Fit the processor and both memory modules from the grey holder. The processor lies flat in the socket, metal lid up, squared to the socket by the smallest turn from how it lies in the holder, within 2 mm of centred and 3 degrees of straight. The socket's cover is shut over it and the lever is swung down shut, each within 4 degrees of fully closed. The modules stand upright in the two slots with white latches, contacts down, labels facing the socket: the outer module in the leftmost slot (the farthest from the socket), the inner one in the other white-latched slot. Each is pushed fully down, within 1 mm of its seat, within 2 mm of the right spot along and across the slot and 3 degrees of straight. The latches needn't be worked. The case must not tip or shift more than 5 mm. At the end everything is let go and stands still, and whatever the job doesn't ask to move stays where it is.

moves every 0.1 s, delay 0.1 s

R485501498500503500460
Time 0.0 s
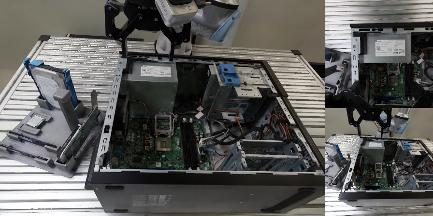C548 R498562336502600503600498500088

R470501496500506500460
R446502492500510501460
R435502490500512501463
R425503489500514501478
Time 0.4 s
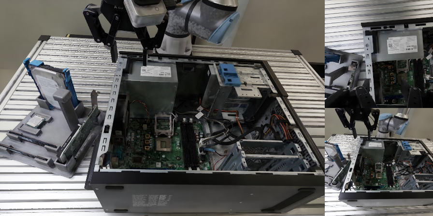C548 R486563334502600503600499491052

R424503489500515500488
R423506489500516500500
R424508489500516501500
R427519490500513501500
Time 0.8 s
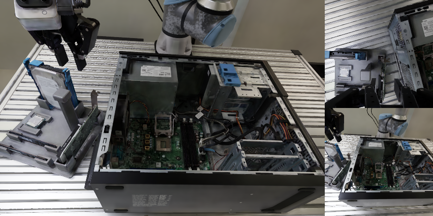C548 R462564330502600503597499475035

R430528490500511501500
R438544492500506500500
R445552492
R457555494
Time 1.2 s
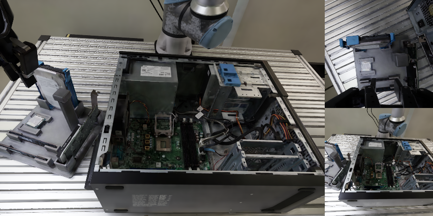C548 R434576326501600503592500461035

R464551495
R475539497
R481529498
R490513499
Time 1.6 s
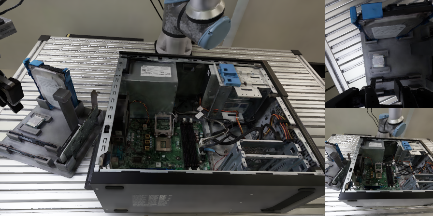C548 R422593324501600503592500461035

R495505500
hold
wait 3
R501508505
R503515510500499500500
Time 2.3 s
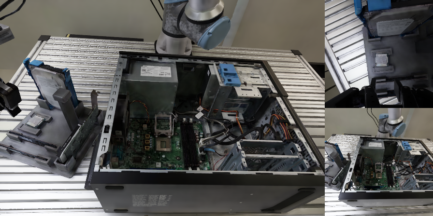C548 R420596324501600503592500461035

R505527516500498500500
R506532519501497500500
R505534517
R504533513
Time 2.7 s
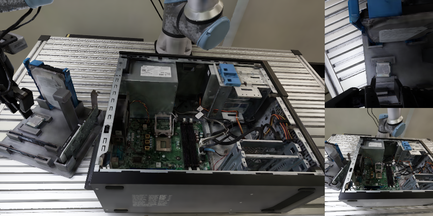C548 R421605330501600503593500463035

R502526507
R501520503
R501511501
R501505500
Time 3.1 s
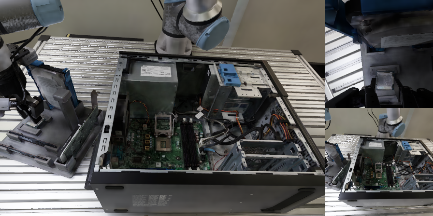C548 R422613332501600504593500464035

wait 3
R501502500
R501503500
R500503500
R500503500
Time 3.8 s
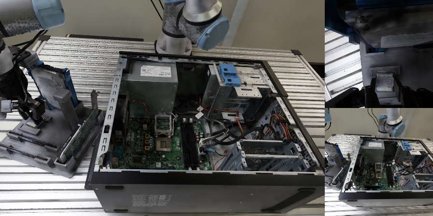C548 R422614333501600504593500464035

R500503500
R500503500
R501504500
R501504500
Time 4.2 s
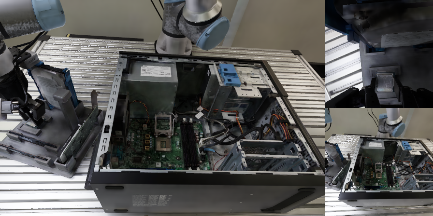C548 R422615332501600504593500464035

R501504500
R501502500
hold
hold
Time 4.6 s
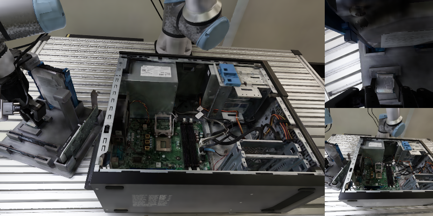C548 R422616333501600504593500464035

hold
R500501500499500500485
R500500500499500500485
R500500500499500500485
R500500501500500500487
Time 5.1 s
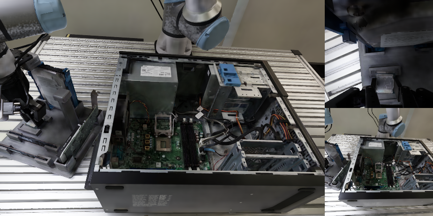C548 R422616332501600503593500464033

R500500501500500500487
R500500501500500500487
hold
hold
R500500501500500499514
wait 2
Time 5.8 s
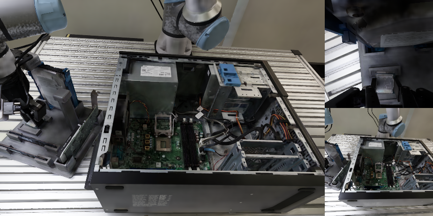C548 R422616332501600503593500464037

R500500501500500500496
R500500500500500500490
R500500500500500500490
hold
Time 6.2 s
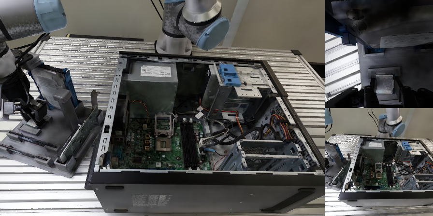C548 R422616333502600503593499464037

hold
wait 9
R500495500
R500491500
R500491500
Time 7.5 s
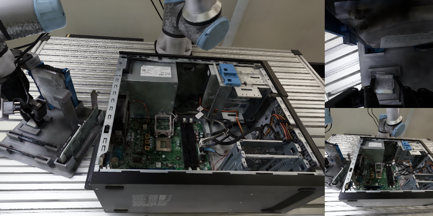C548 R422616333502600503593499464037

R499495500
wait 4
R500501500
hold
R500503500
R501504500
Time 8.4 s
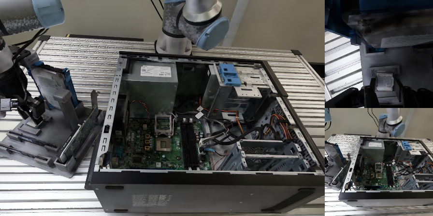C548 R422614332502600503593500464037

R501504500
R501504500
R500504500
R501505500
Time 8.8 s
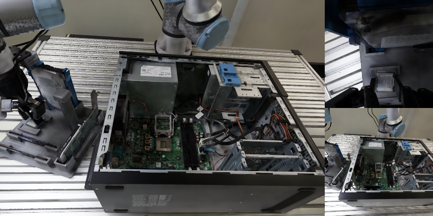C548 R422615332501600503593500464037

R501504500
R501503501
R501502500
R501502500
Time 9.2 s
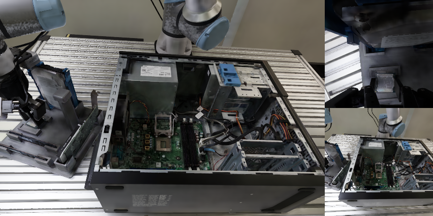C548 R422616333502600503593500464037

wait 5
R500500500500500501483
R500500500500500501483
R500500500500500500484
R500500500500500500493
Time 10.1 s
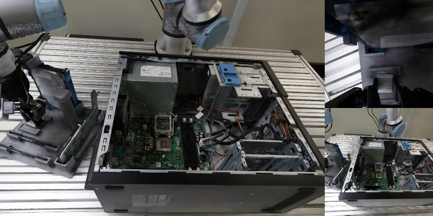C548 R422616333501600503593500464028

R500500500500500500493
R499500500500500500493
hold
hold
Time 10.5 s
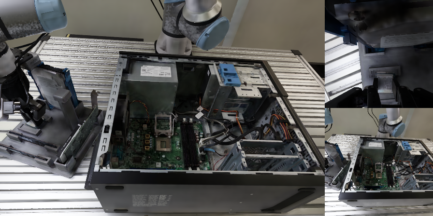C548 R422616332501600503593500464028

hold
hold
R500485500
R500470500
R502446497
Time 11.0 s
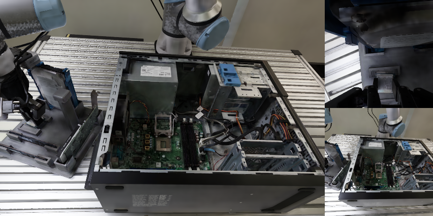C548 R422614333501600503593500464028

R503435495
R506426492
R508426490
R521430488
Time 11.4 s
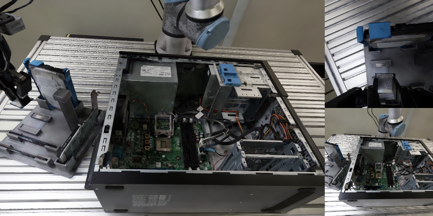C548 R424590331502600503593500464028

R532434488
R552452489501494501490
R562465490502489502490
R573484492502486502490
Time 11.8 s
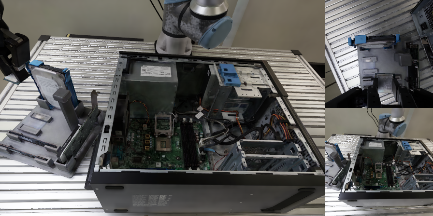C548 R437569327501600504594500467028

R575491493502487501490
R576498494502488501490
R575499494502488501490
R575502495501488502490
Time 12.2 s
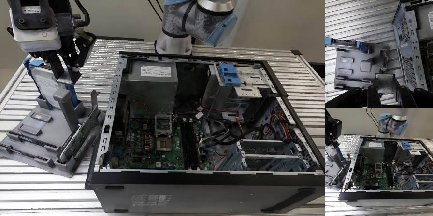C548 R464566324498600506599503483028

R575503494501487501490
R572513494501488502490
R569523494502489501490
R558542495501494501490
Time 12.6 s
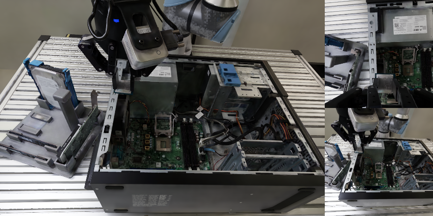C548 R491569322496600507600505499028

R548553495
R534565496
R528569496
R518566498
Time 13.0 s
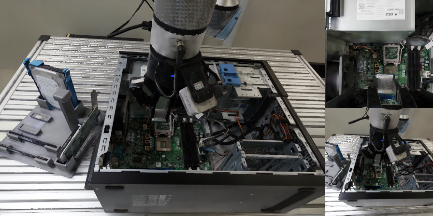C548 R506586320495600508600505503028

R512560499
R505544500
R503533500
R502515500
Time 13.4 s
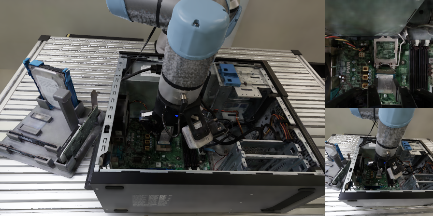C548 R511608319495600508600505503028

R501506501
R501500500
hold
R500501501
R500502501
R500503501501499500490
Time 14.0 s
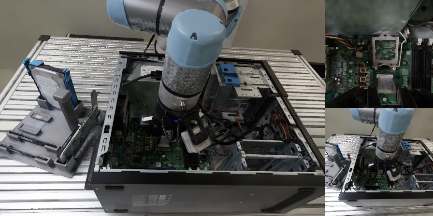C548 R511612320495600508600505503028

R500503501
R500503501
R500502500
R500503500
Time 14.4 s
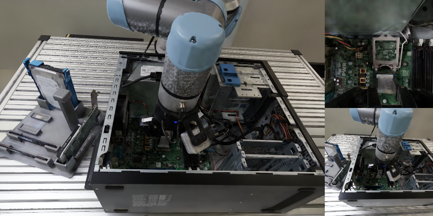C548 R511613320495600508600505503028

R500503500
R500503500
R500503500
R501503501
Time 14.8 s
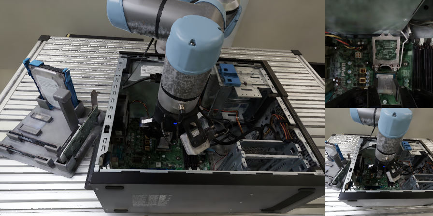C548 R511614320495600508600505503028

R501502501
R501502501
R501501499
hold
R501500499499500499490
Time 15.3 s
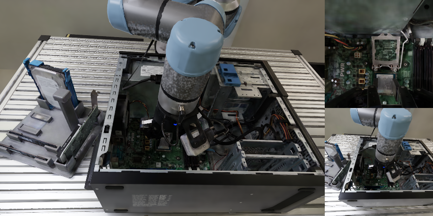C548 R511615320495600508600505504028

R501501500498500498490
hold
hold
hold
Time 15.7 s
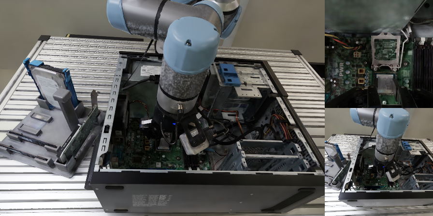C548 R511615319496600507600504503028

hold
R501499500500500500514
R501499500500500500506
R501499500500500500506
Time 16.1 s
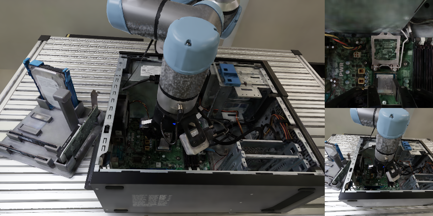C548 R511615320496600507600504503032

hold
hold
hold
hold
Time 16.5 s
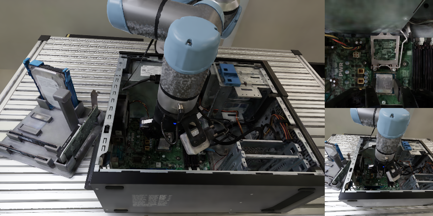C548 R512615320496600507600503503034

hold
R500493501
R500485502
R500479513510501499537
R500479523520501498537
R501486534521501498537
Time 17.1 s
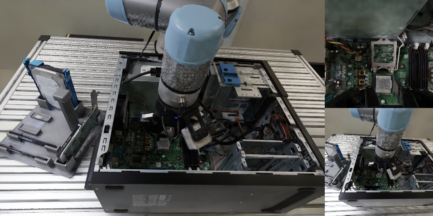C548 R512610322497599514600502503040

R502495538515500498525
R502506535507500499512
R500512528503500499500
R499515517
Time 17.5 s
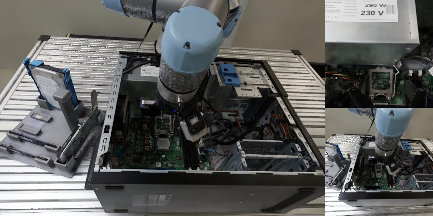C548 R512607334499595531600500503071

R499513510
R499507503
R500504502
hold
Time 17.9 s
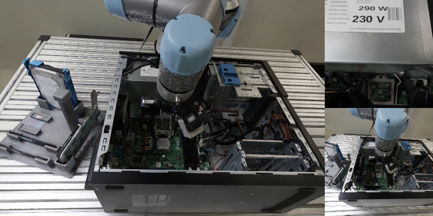C548 R512612338499595531600500503071

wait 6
R500501501
R500502501
R500503501
R499502500
R499502501
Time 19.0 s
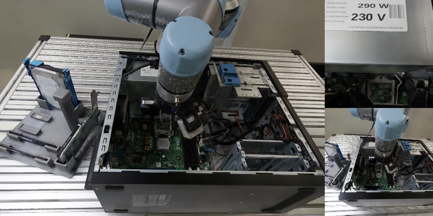C548 R512613339500595531600500503071

R500502501
R500503501
R500502500
hold
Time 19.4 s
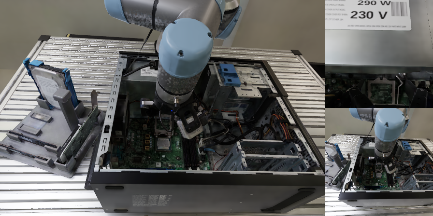C548 R512614339500595531600500503071

hold
hold
hold
R500500500500500500479
R500500500500500500479
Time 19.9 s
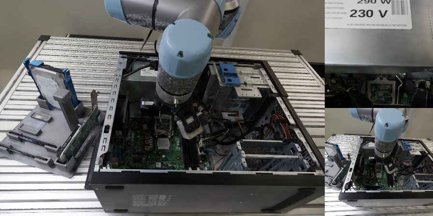C548 R512614339500595531600499503071

R500500500500500500479
R500500500500500501491
R500500500500500501491
R500500500500500500491
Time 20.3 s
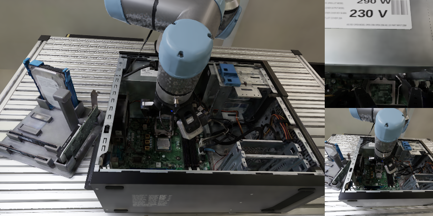C548 R512614339499595531600500503059

hold
hold
hold
hold
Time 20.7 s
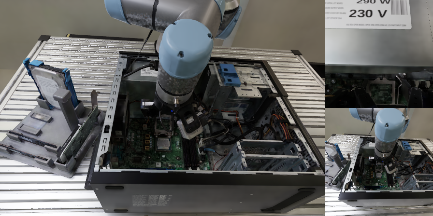C548 R512614339500595531600500503059

R500497499
R500494498
R500492497
R500492496
R500492495
R500492495
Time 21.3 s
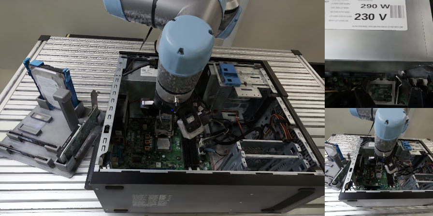C548 R512612338500595531600499503060

R500492494
R500492494
R500492493
R500493493
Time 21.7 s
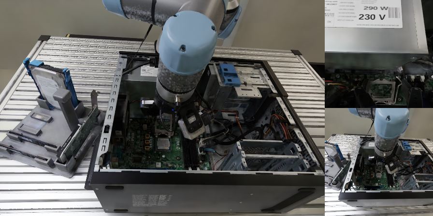C548 R512609336500595531600499503060

R500494493
R500495493
R500495492
R500495492
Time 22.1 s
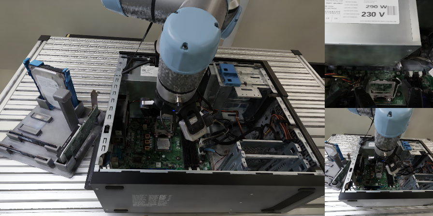C548 R512608334500595531600499503060

R500496494
R500497495
R500498495
R500498495
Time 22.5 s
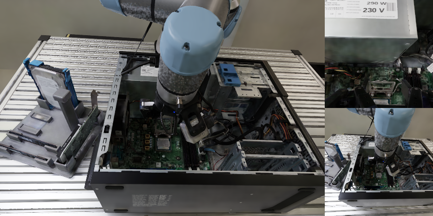C548 R512607332500595531600499503059

R500498495
R500498495
R500498495
R500499495
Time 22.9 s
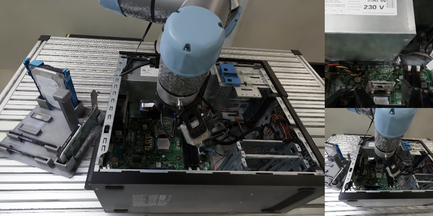C548 R512606331500595531600499503059

R500499496
R500499496
R500499496
R500499496
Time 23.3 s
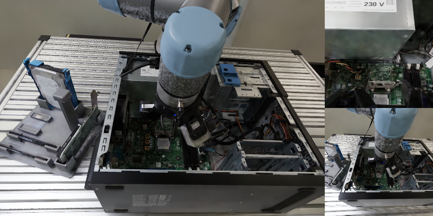C548 R512606330500595531600499503059

R500499496
R500499496
R500500496
R500500496
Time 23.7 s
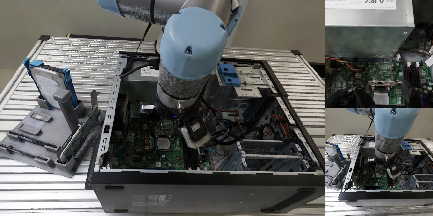C548 R512606329500595531600499503059

R500500496
R500500497
hold
hold
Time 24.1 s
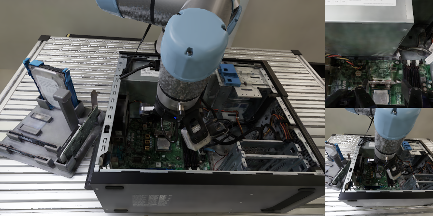C548 R513606328500595531600499503059

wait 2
R500500499500501501514
R500500499500501501508
R500500499500500501508
hold
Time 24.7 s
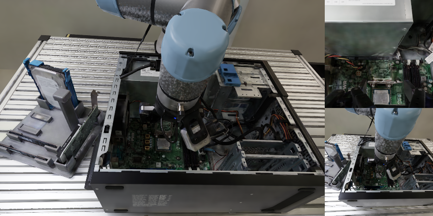C548 R512606328499595531600500502067

R500500506497500500500
R499501513494500500500
R499501518492500500500
R499501516492500500500
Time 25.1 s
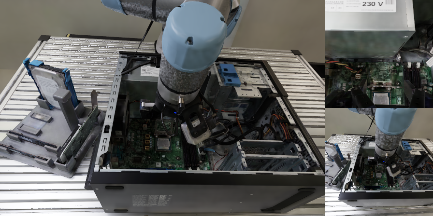C548 R512606330499596527600500503067

R500500510495501500500
R500500506
R499499501499500500484
R498499501499500500484
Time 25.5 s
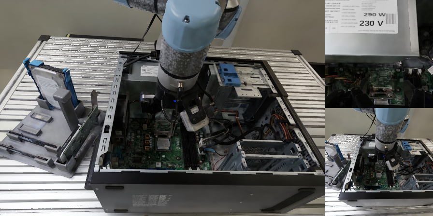C548 R512606334499598521600500502067

R497499500499500500476
R498499501500500500490
R499499498500500500492
R500500495
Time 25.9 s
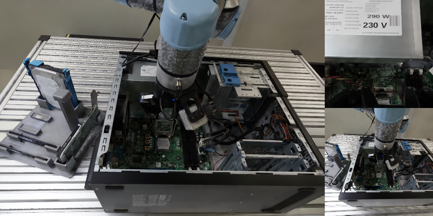C548 R512606334499598520600500503043

R500500490
R501499488
R501500485
R501502483
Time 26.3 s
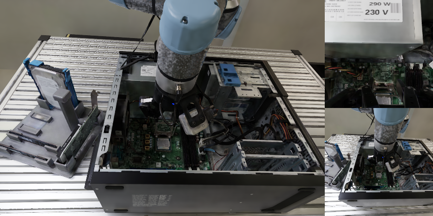C548 R511606330499598520600500503043

R501506483
R501507484
R501510486
R501511487
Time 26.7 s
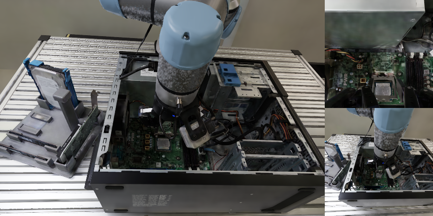C548 R512608324499598520600500503043

R501512490
R500512492
R500510495
R500508496
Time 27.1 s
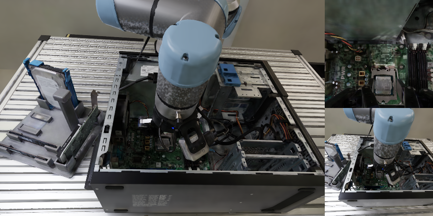C548 R512612321499598520600500503043

R501506498
R501505499
R501503500
hold
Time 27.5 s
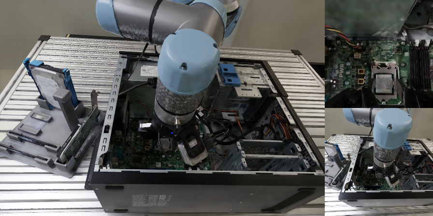C548 R512614320499598520600500503043

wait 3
R501501500
R500501500
R500502500
hold
R500502500
hold
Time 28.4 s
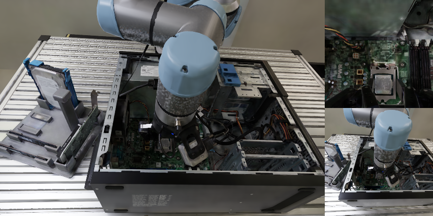C548 R512615320499598520600500502043

R500501500
R500501500
hold
R500501500
R500501500
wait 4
R500486500
R500471500
R496446499497501500500
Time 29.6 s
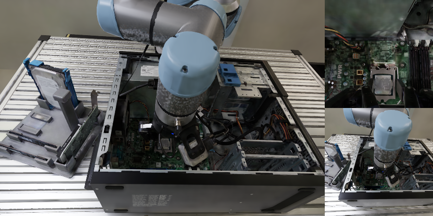C548 R512613320499598521600500502043

R493434499494502500500
R488424498490504500500
R486424498489504500500
R474430497488509500473
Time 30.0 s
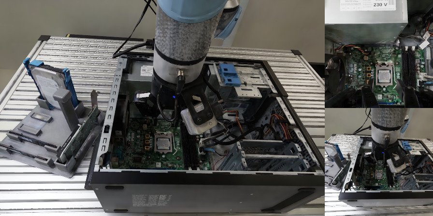C548 R510593320500599515600500500043

R464437498488513501473
R451457498492529501474
R446470498497541501489
R436487497500550500500
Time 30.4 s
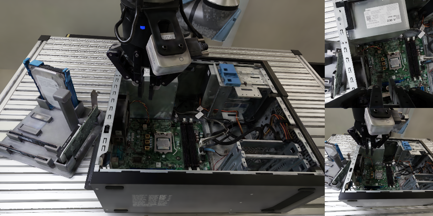C548 R496569319500600500597500475016

R432493497500550500500
R429499497500550500500
R430499496500550500500
R432500497500550500500
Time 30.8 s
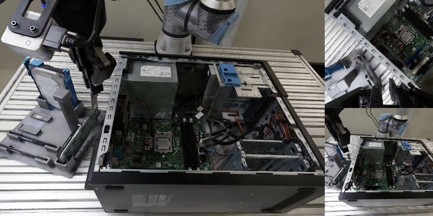C548 R474567318500600500569500427016

R433501498500550500500
R439508498500550500500
R443515498500550500500
R452533498500538500500
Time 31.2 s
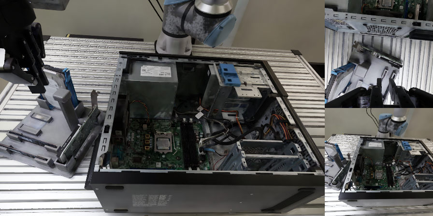C548 R450567317500600500511500401016

R457546498500527500500
R470563499500511500500
R478570500500505500500
R488568501
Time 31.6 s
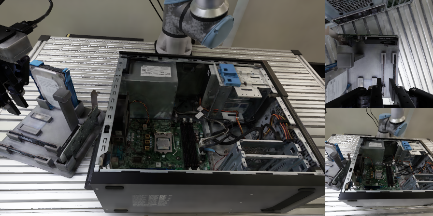C548 R434586316500600500472500404016

R490561500
R494545500
R495534500
R498516501
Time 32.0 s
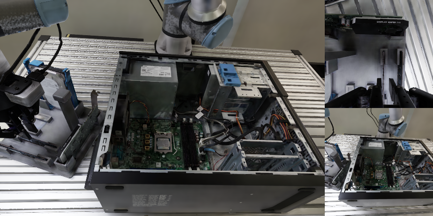C548 R430607315500600500472500404016

R499507501
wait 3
R499500500
R499501500
R498502500
R498503501500499500500
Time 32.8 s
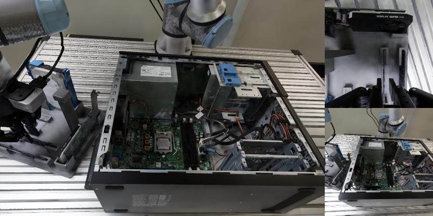C548 R430610316500600500472500404016

R499503501
R500503500
R500503500
R500504500
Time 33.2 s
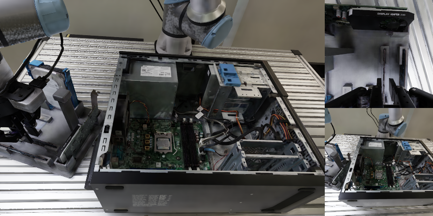C548 R429611316500600500473500404016

R501504500
R501504500
R501503500
R500503500
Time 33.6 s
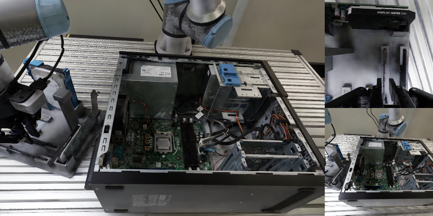C548 R429612316500600500473500404016

R500504500
R500504500
R501503500
R501503500
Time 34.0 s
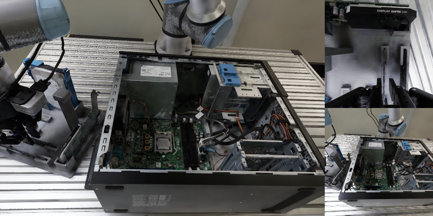C548 R429613316500600500473500404016

R500502500
R500503500
R500503500
R500503500
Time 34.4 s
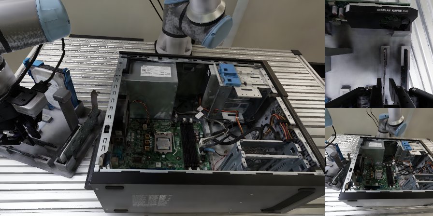C548 R429613316500600500473500404016

R500503500
R501503500
R501503500
R501502500
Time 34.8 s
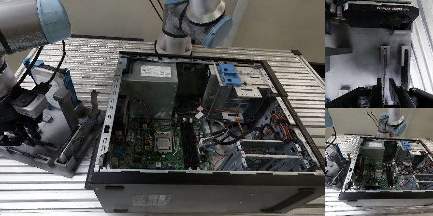C548 R429614316500600500473500404016

hold
hold
hold
R500501500500500500484
R500500500500500500484
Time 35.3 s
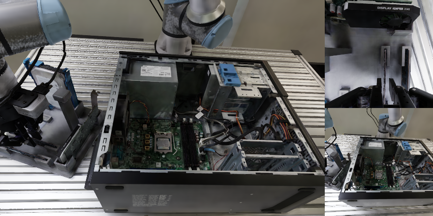C548 R429615316500600500473500404016

R500500500500500500484
hold
hold
hold
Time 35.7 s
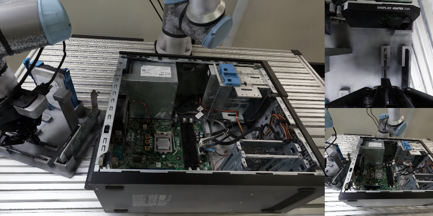C548 R429615316500600500473500404003

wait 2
R500485500
R500470500
R502447499
R503436500
R506426500
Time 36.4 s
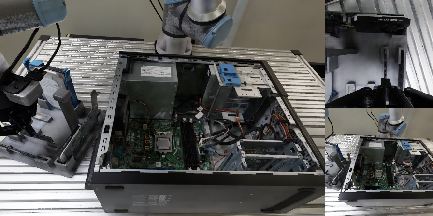C548 R430603316501600500473500404003

R508425500
R518427500
R527430500
R545445501500513501498
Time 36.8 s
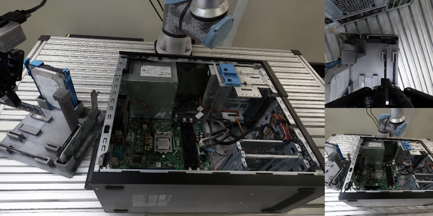C548 R435576316501600500473500404003

R557458501500527501498
R570477502500535501498
R573487502500533500498
R575495503500531500498
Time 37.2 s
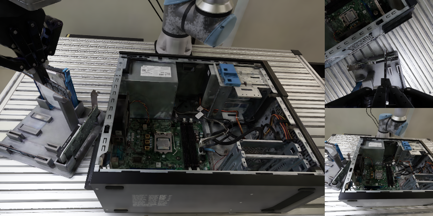C548 R456562317500600500445500417003

R574497503500531500498
R574499503500531500498
R574500502500531500498
R574502502500532500498
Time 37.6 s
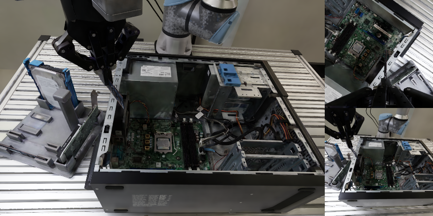C548 R484562318500600500417500445003

R575504502500532500498
R572512503500533500498
R571518503500534500498
R556538502500522500498
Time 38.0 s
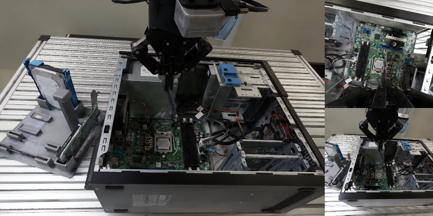C548 R511564319501600500401501484003

R543553501500509500498
R524568500
R515572500
R505568500
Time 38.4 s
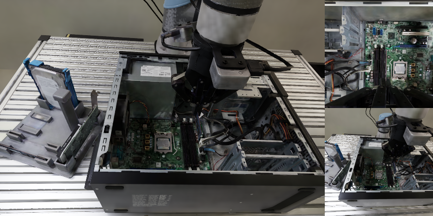C548 R526584319501600500400501497003

R503561501
R501544500
R500533500
R499516500
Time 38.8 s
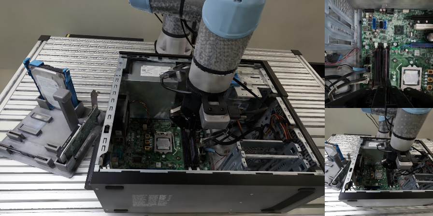C548 R527604319501600500400501497003

R500507500
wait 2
R499501500
R499502501500501501498
R498503501500501502498
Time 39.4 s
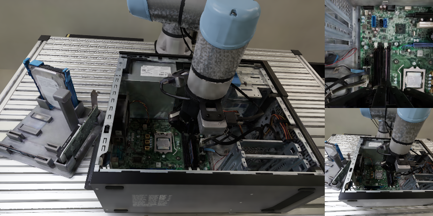C548 R527607319501600500400501497003

R499502501
R500502501
R500503501
R500503500
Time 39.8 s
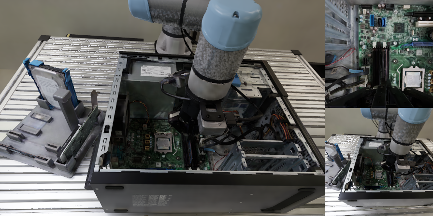C548 R527608319499600500400499498003

R500502500
R500502500
hold
R500503500
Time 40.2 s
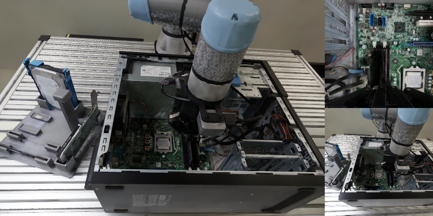C548 R527609319499600500400499498003

R500503500
R500503500
R500502500
R500503500
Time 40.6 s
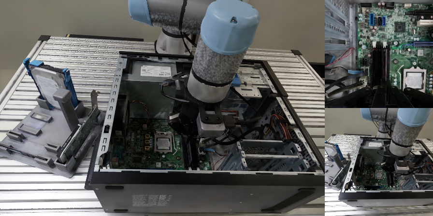C548 R527610319499600500400499498003

R500503500
R500503501
R500503501
R500502501
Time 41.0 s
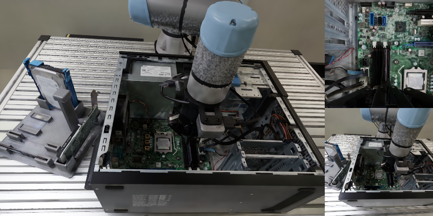C548 R527610319499600500400499498003

R500502500
hold
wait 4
R500501500500500500514
R500501500500500500508
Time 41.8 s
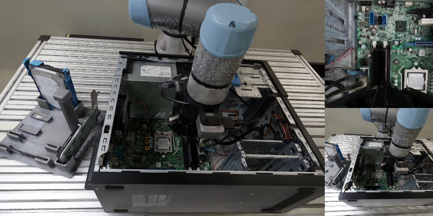C548 R527611319499600500400499498003

R500500500500500500508
hold
R500496500
R500492500
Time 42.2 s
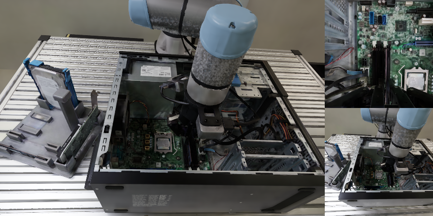C548 R527611320499600501400499498010

R499489499
R499488499
R499491499
R500494500
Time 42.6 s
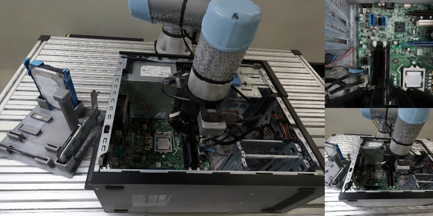C548 R527608320499600501400499498010

R502498499
R504499498
R504500498
R503502499
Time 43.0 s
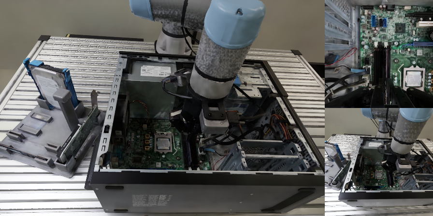C548 R528607319499600500400499498010

R502502499
R501502499
hold
R500502500
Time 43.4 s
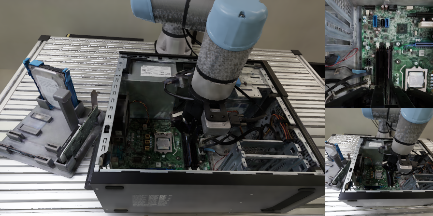C548 R528608319499600500400499498010

hold
R500502500
hold
R500502500
R500502500
R500502500
R500503500
R500503501
R500503501
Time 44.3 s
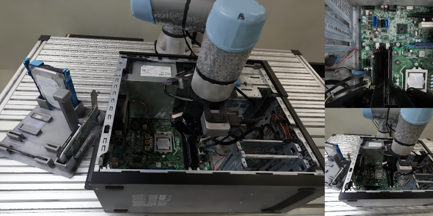C548 R528608319499600500400499498010

R500503501
R500503501
R500503501
R500503501
R500502501
R500502501
R500502501
R500502501
R500502501
R500502501
R500502501
R500487501
R500472501
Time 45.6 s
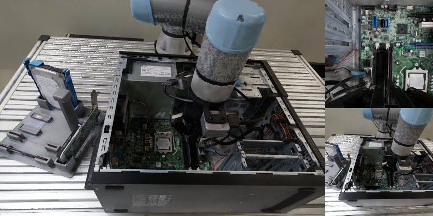C548 R528609319499600500400499498010

R496447500500499500500
R491435498500498500500
R481427497500497500500
R475429497500496499500
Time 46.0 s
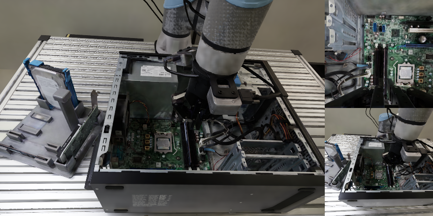C548 R526590319499600501400499496010

R458441495499489499506
R445452493499483499506
R431472492499475500506
R427482492500471500500
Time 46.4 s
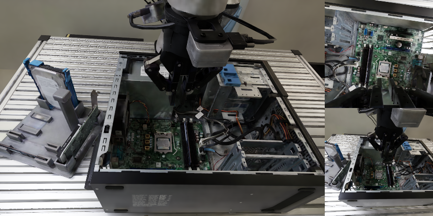C548 R510570317500600500402500481016

R424495492500469500500
R424497492500471500500
R424500492500471500500
R424499491500470500500
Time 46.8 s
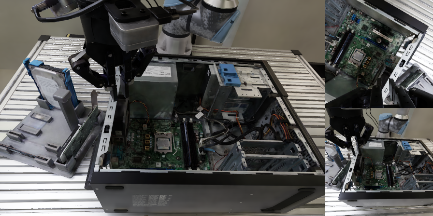C548 R483567314500600500416500446016

R424501491500469500500
R423501492500469500500
R425509492500467500500
R426516492500465500500
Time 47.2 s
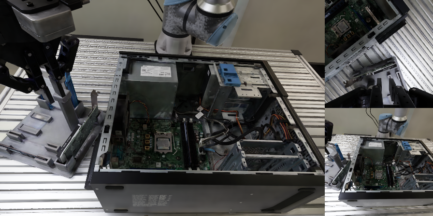C548 R455567311499600500444500417016

R436535493500473500500
R445548494500482500500
R463564497500493500500
R474570498500497500500
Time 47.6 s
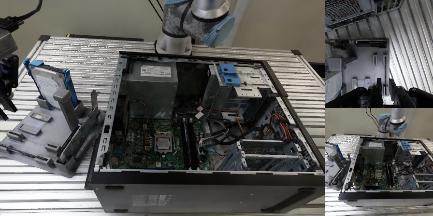C548 R433580308499600500472500404016

R485568499
R489561499
R493545500
R495534500
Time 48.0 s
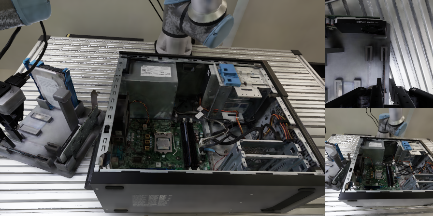C548 R427604307499600500473500404016

R497516501
R498508501
hold
hold
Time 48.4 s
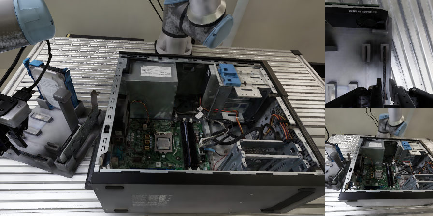C548 R426610308499600500473500404016

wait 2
R499502500
R499503500
R499503500
R500502501
R500502501
R501503501
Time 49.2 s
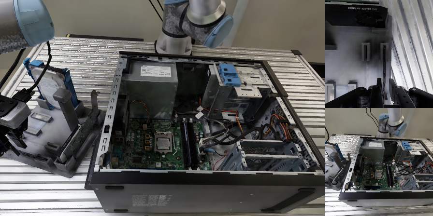C548 R426611308499600500473500404016

R500503500
R500503500
R500503500
R500502500
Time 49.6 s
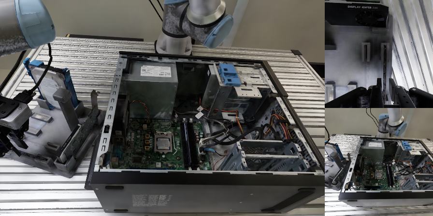C548 R426612308499600500473500404016

R500503500
R501503500
R501503500
R501503500
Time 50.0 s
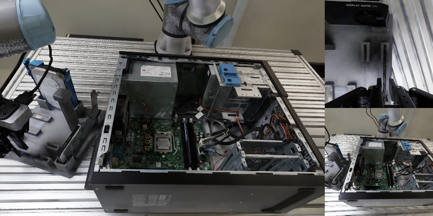C548 R425613308499600500473500404016

R501504500
R501503500
R501503500
R500503500
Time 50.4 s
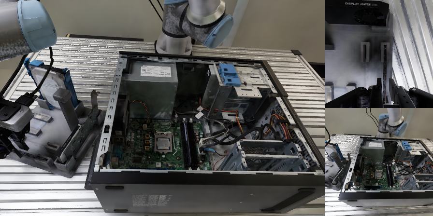C548 R425614308499600500473500404016

R500503500
R501503500
R501503500
R501503500
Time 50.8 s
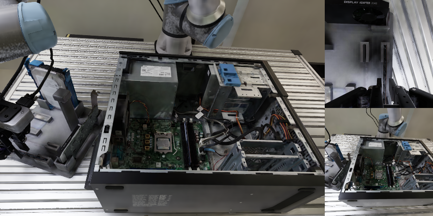C548 R425615308499600500473500404016

R501502500
hold
hold
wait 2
R500500500500500499484
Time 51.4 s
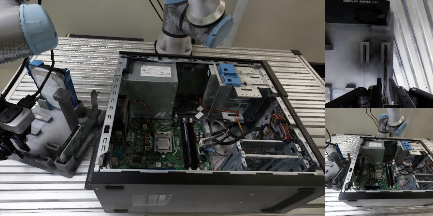C548 R426615308499600500473500404016

R500500500500500499484
R500500500500500499484
hold
hold
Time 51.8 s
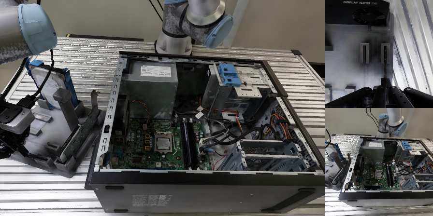C548 R426615308500600500473500404003

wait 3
R500484500
R500469500
R502444500
R505432500
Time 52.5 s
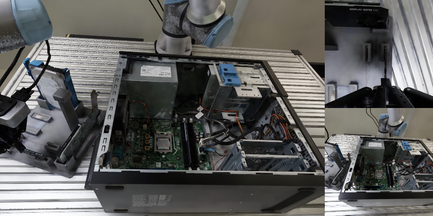C548 R426609308501600500473500404003

R508421501
R511421500
R524425502
R536431503500502501498
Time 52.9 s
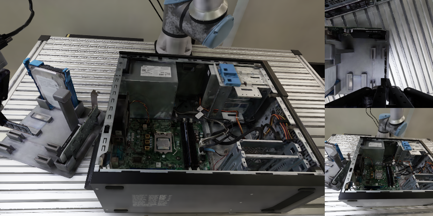C548 R428585308501600500473500404003

R555448506500515501498
R565461507500529501498
R575480509499535500498
R577488509499532500498
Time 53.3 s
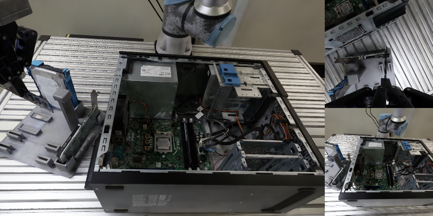C548 R449564311500600500452500412003

R579496510500529500498
R579496509500530500498
R579499510500530501498
R579500510500530501498
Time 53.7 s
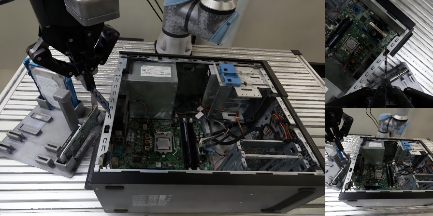C548 R477562314500600500422500438003

R579502510500529501498
R578502509500530500498
R577509509500533501498
R576515509500536501498
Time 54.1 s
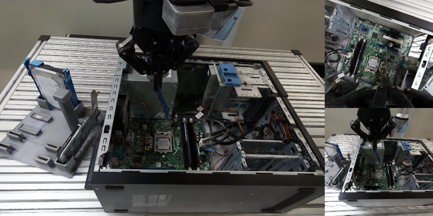C548 R506563318500600500404500472003

R564536509500524501498
R552550507500510500498
R531568504
R520573502
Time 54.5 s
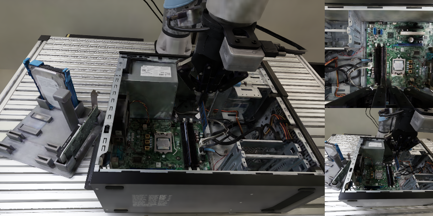C548 R528577320499600501400499498003

R508571502
R504563501
R501546501
R501535501
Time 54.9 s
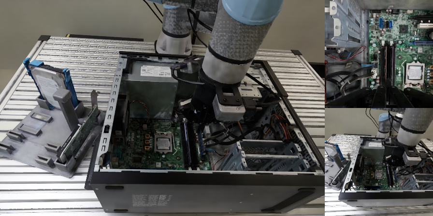C548 R531601321499600501400499498003

R501516501
R501507500
hold
hold
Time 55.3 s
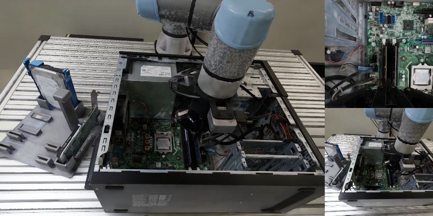C548 R531608321499600501400499498003

R501501500
R501502500
R501502500
R501502500
R501503500
R500503500
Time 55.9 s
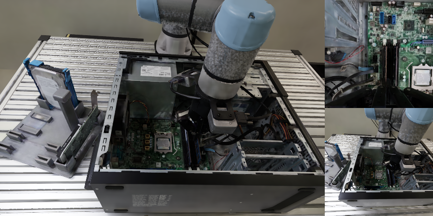C548 R532608321499600501400499498003

R500503501
R500502501
R500502501
R500502500
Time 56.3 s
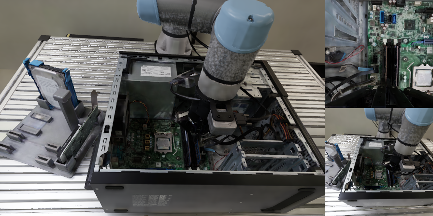C548 R532609321499600501400499498003

R500503500
R500503500
R500503501
R500502501
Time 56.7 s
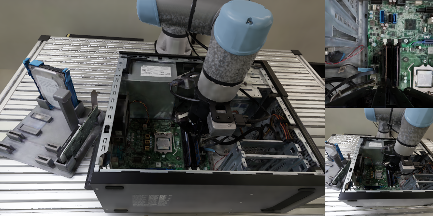C548 R532610321499600501400499498003

R500502500
R500502500
R500503500
R500502500
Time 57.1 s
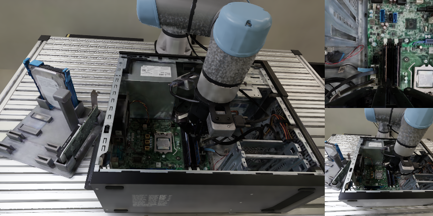C548 R532611321499600501400499498003

R500502500
R500502500
hold
hold
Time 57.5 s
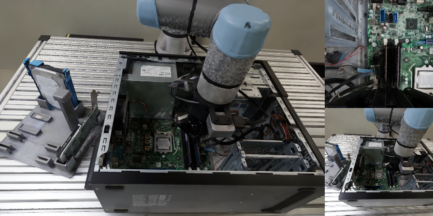C548 R532611321499600501400499498003

hold
hold
R500500501499500500514
R500500501499500500507
R500499500500500500507
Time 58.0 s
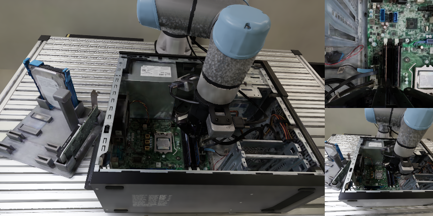C548 R532612321499600500400499498008

hold
R500496500
R500493501
R500490500
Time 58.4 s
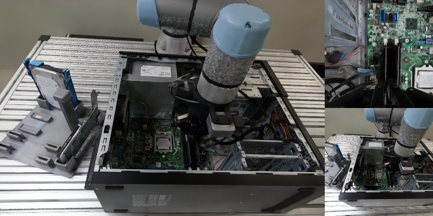C548 R532611321499600501400499498010

R500489499
R500491499
R500494500
R497497500
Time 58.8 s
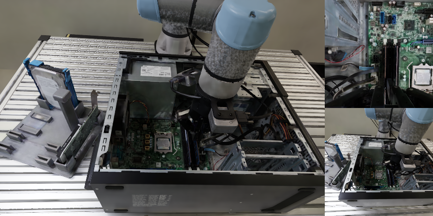C548 R532608321499600501400499498010

R494499499
R494500499
R496502500
R498502500
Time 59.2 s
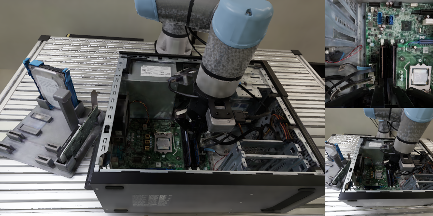C548 R530607321499600501400499498010

R498502500
R499502500
hold
hold
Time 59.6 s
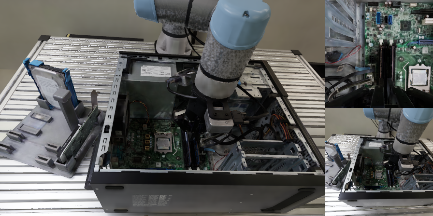C548 R530608321499600501400499498010

R500501500
R500502500
R500502500
R500502501
R501502501
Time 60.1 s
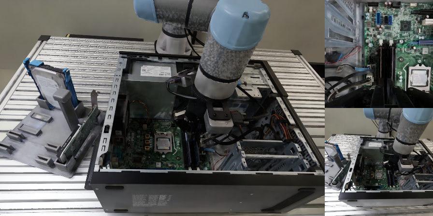C548 R530608320499600500400499498010

R501502501
R501503501
R500503501
R500503501
R501502501
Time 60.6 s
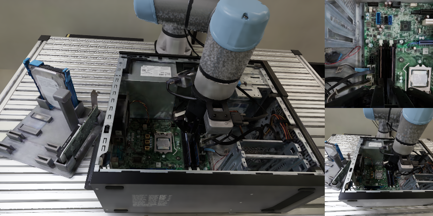C548 R530609320499600500400499498010

R501502501
R501502501
R500502501
R500502501
R501502501
R501502501
R501502501
R500490501
R500479501
R500460501500500500540
R500451500499500500540
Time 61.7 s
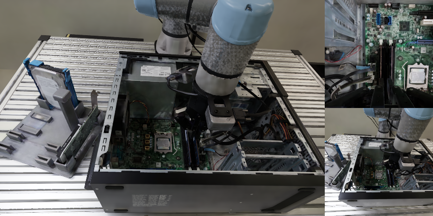C548 R530604321499600501400499498010

R500443500499500500540
R500443499499500500528
R500447499500500500515
R500452499
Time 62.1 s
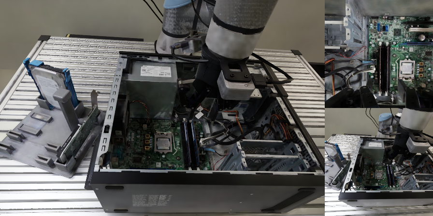C548 R530587321499600500400499498047

R500465500
R500474500
R500488500
R500494500
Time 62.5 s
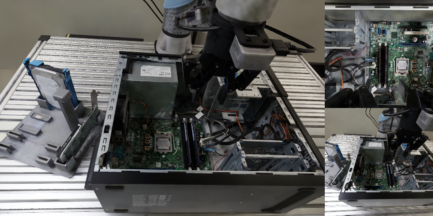C548 R530573321499600501400499498050

hold
hold
hold
hold
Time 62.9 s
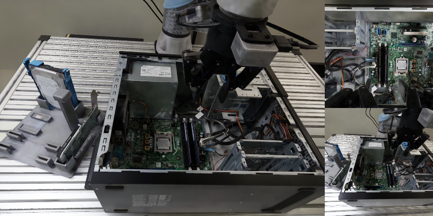C548 R530572321499600501400499498050

hold
hold
hold
hold
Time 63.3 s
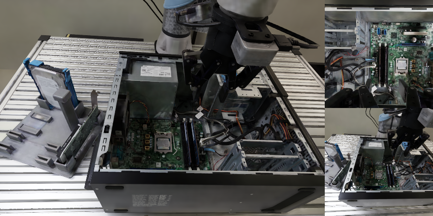C548 R530572321499600500400499498050

hold
hold
hold
hold
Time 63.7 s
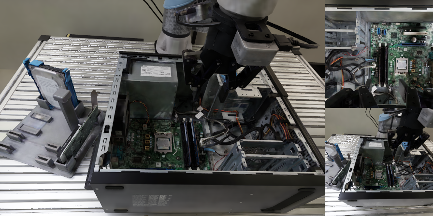C548 R530572321499600500400499498050

done
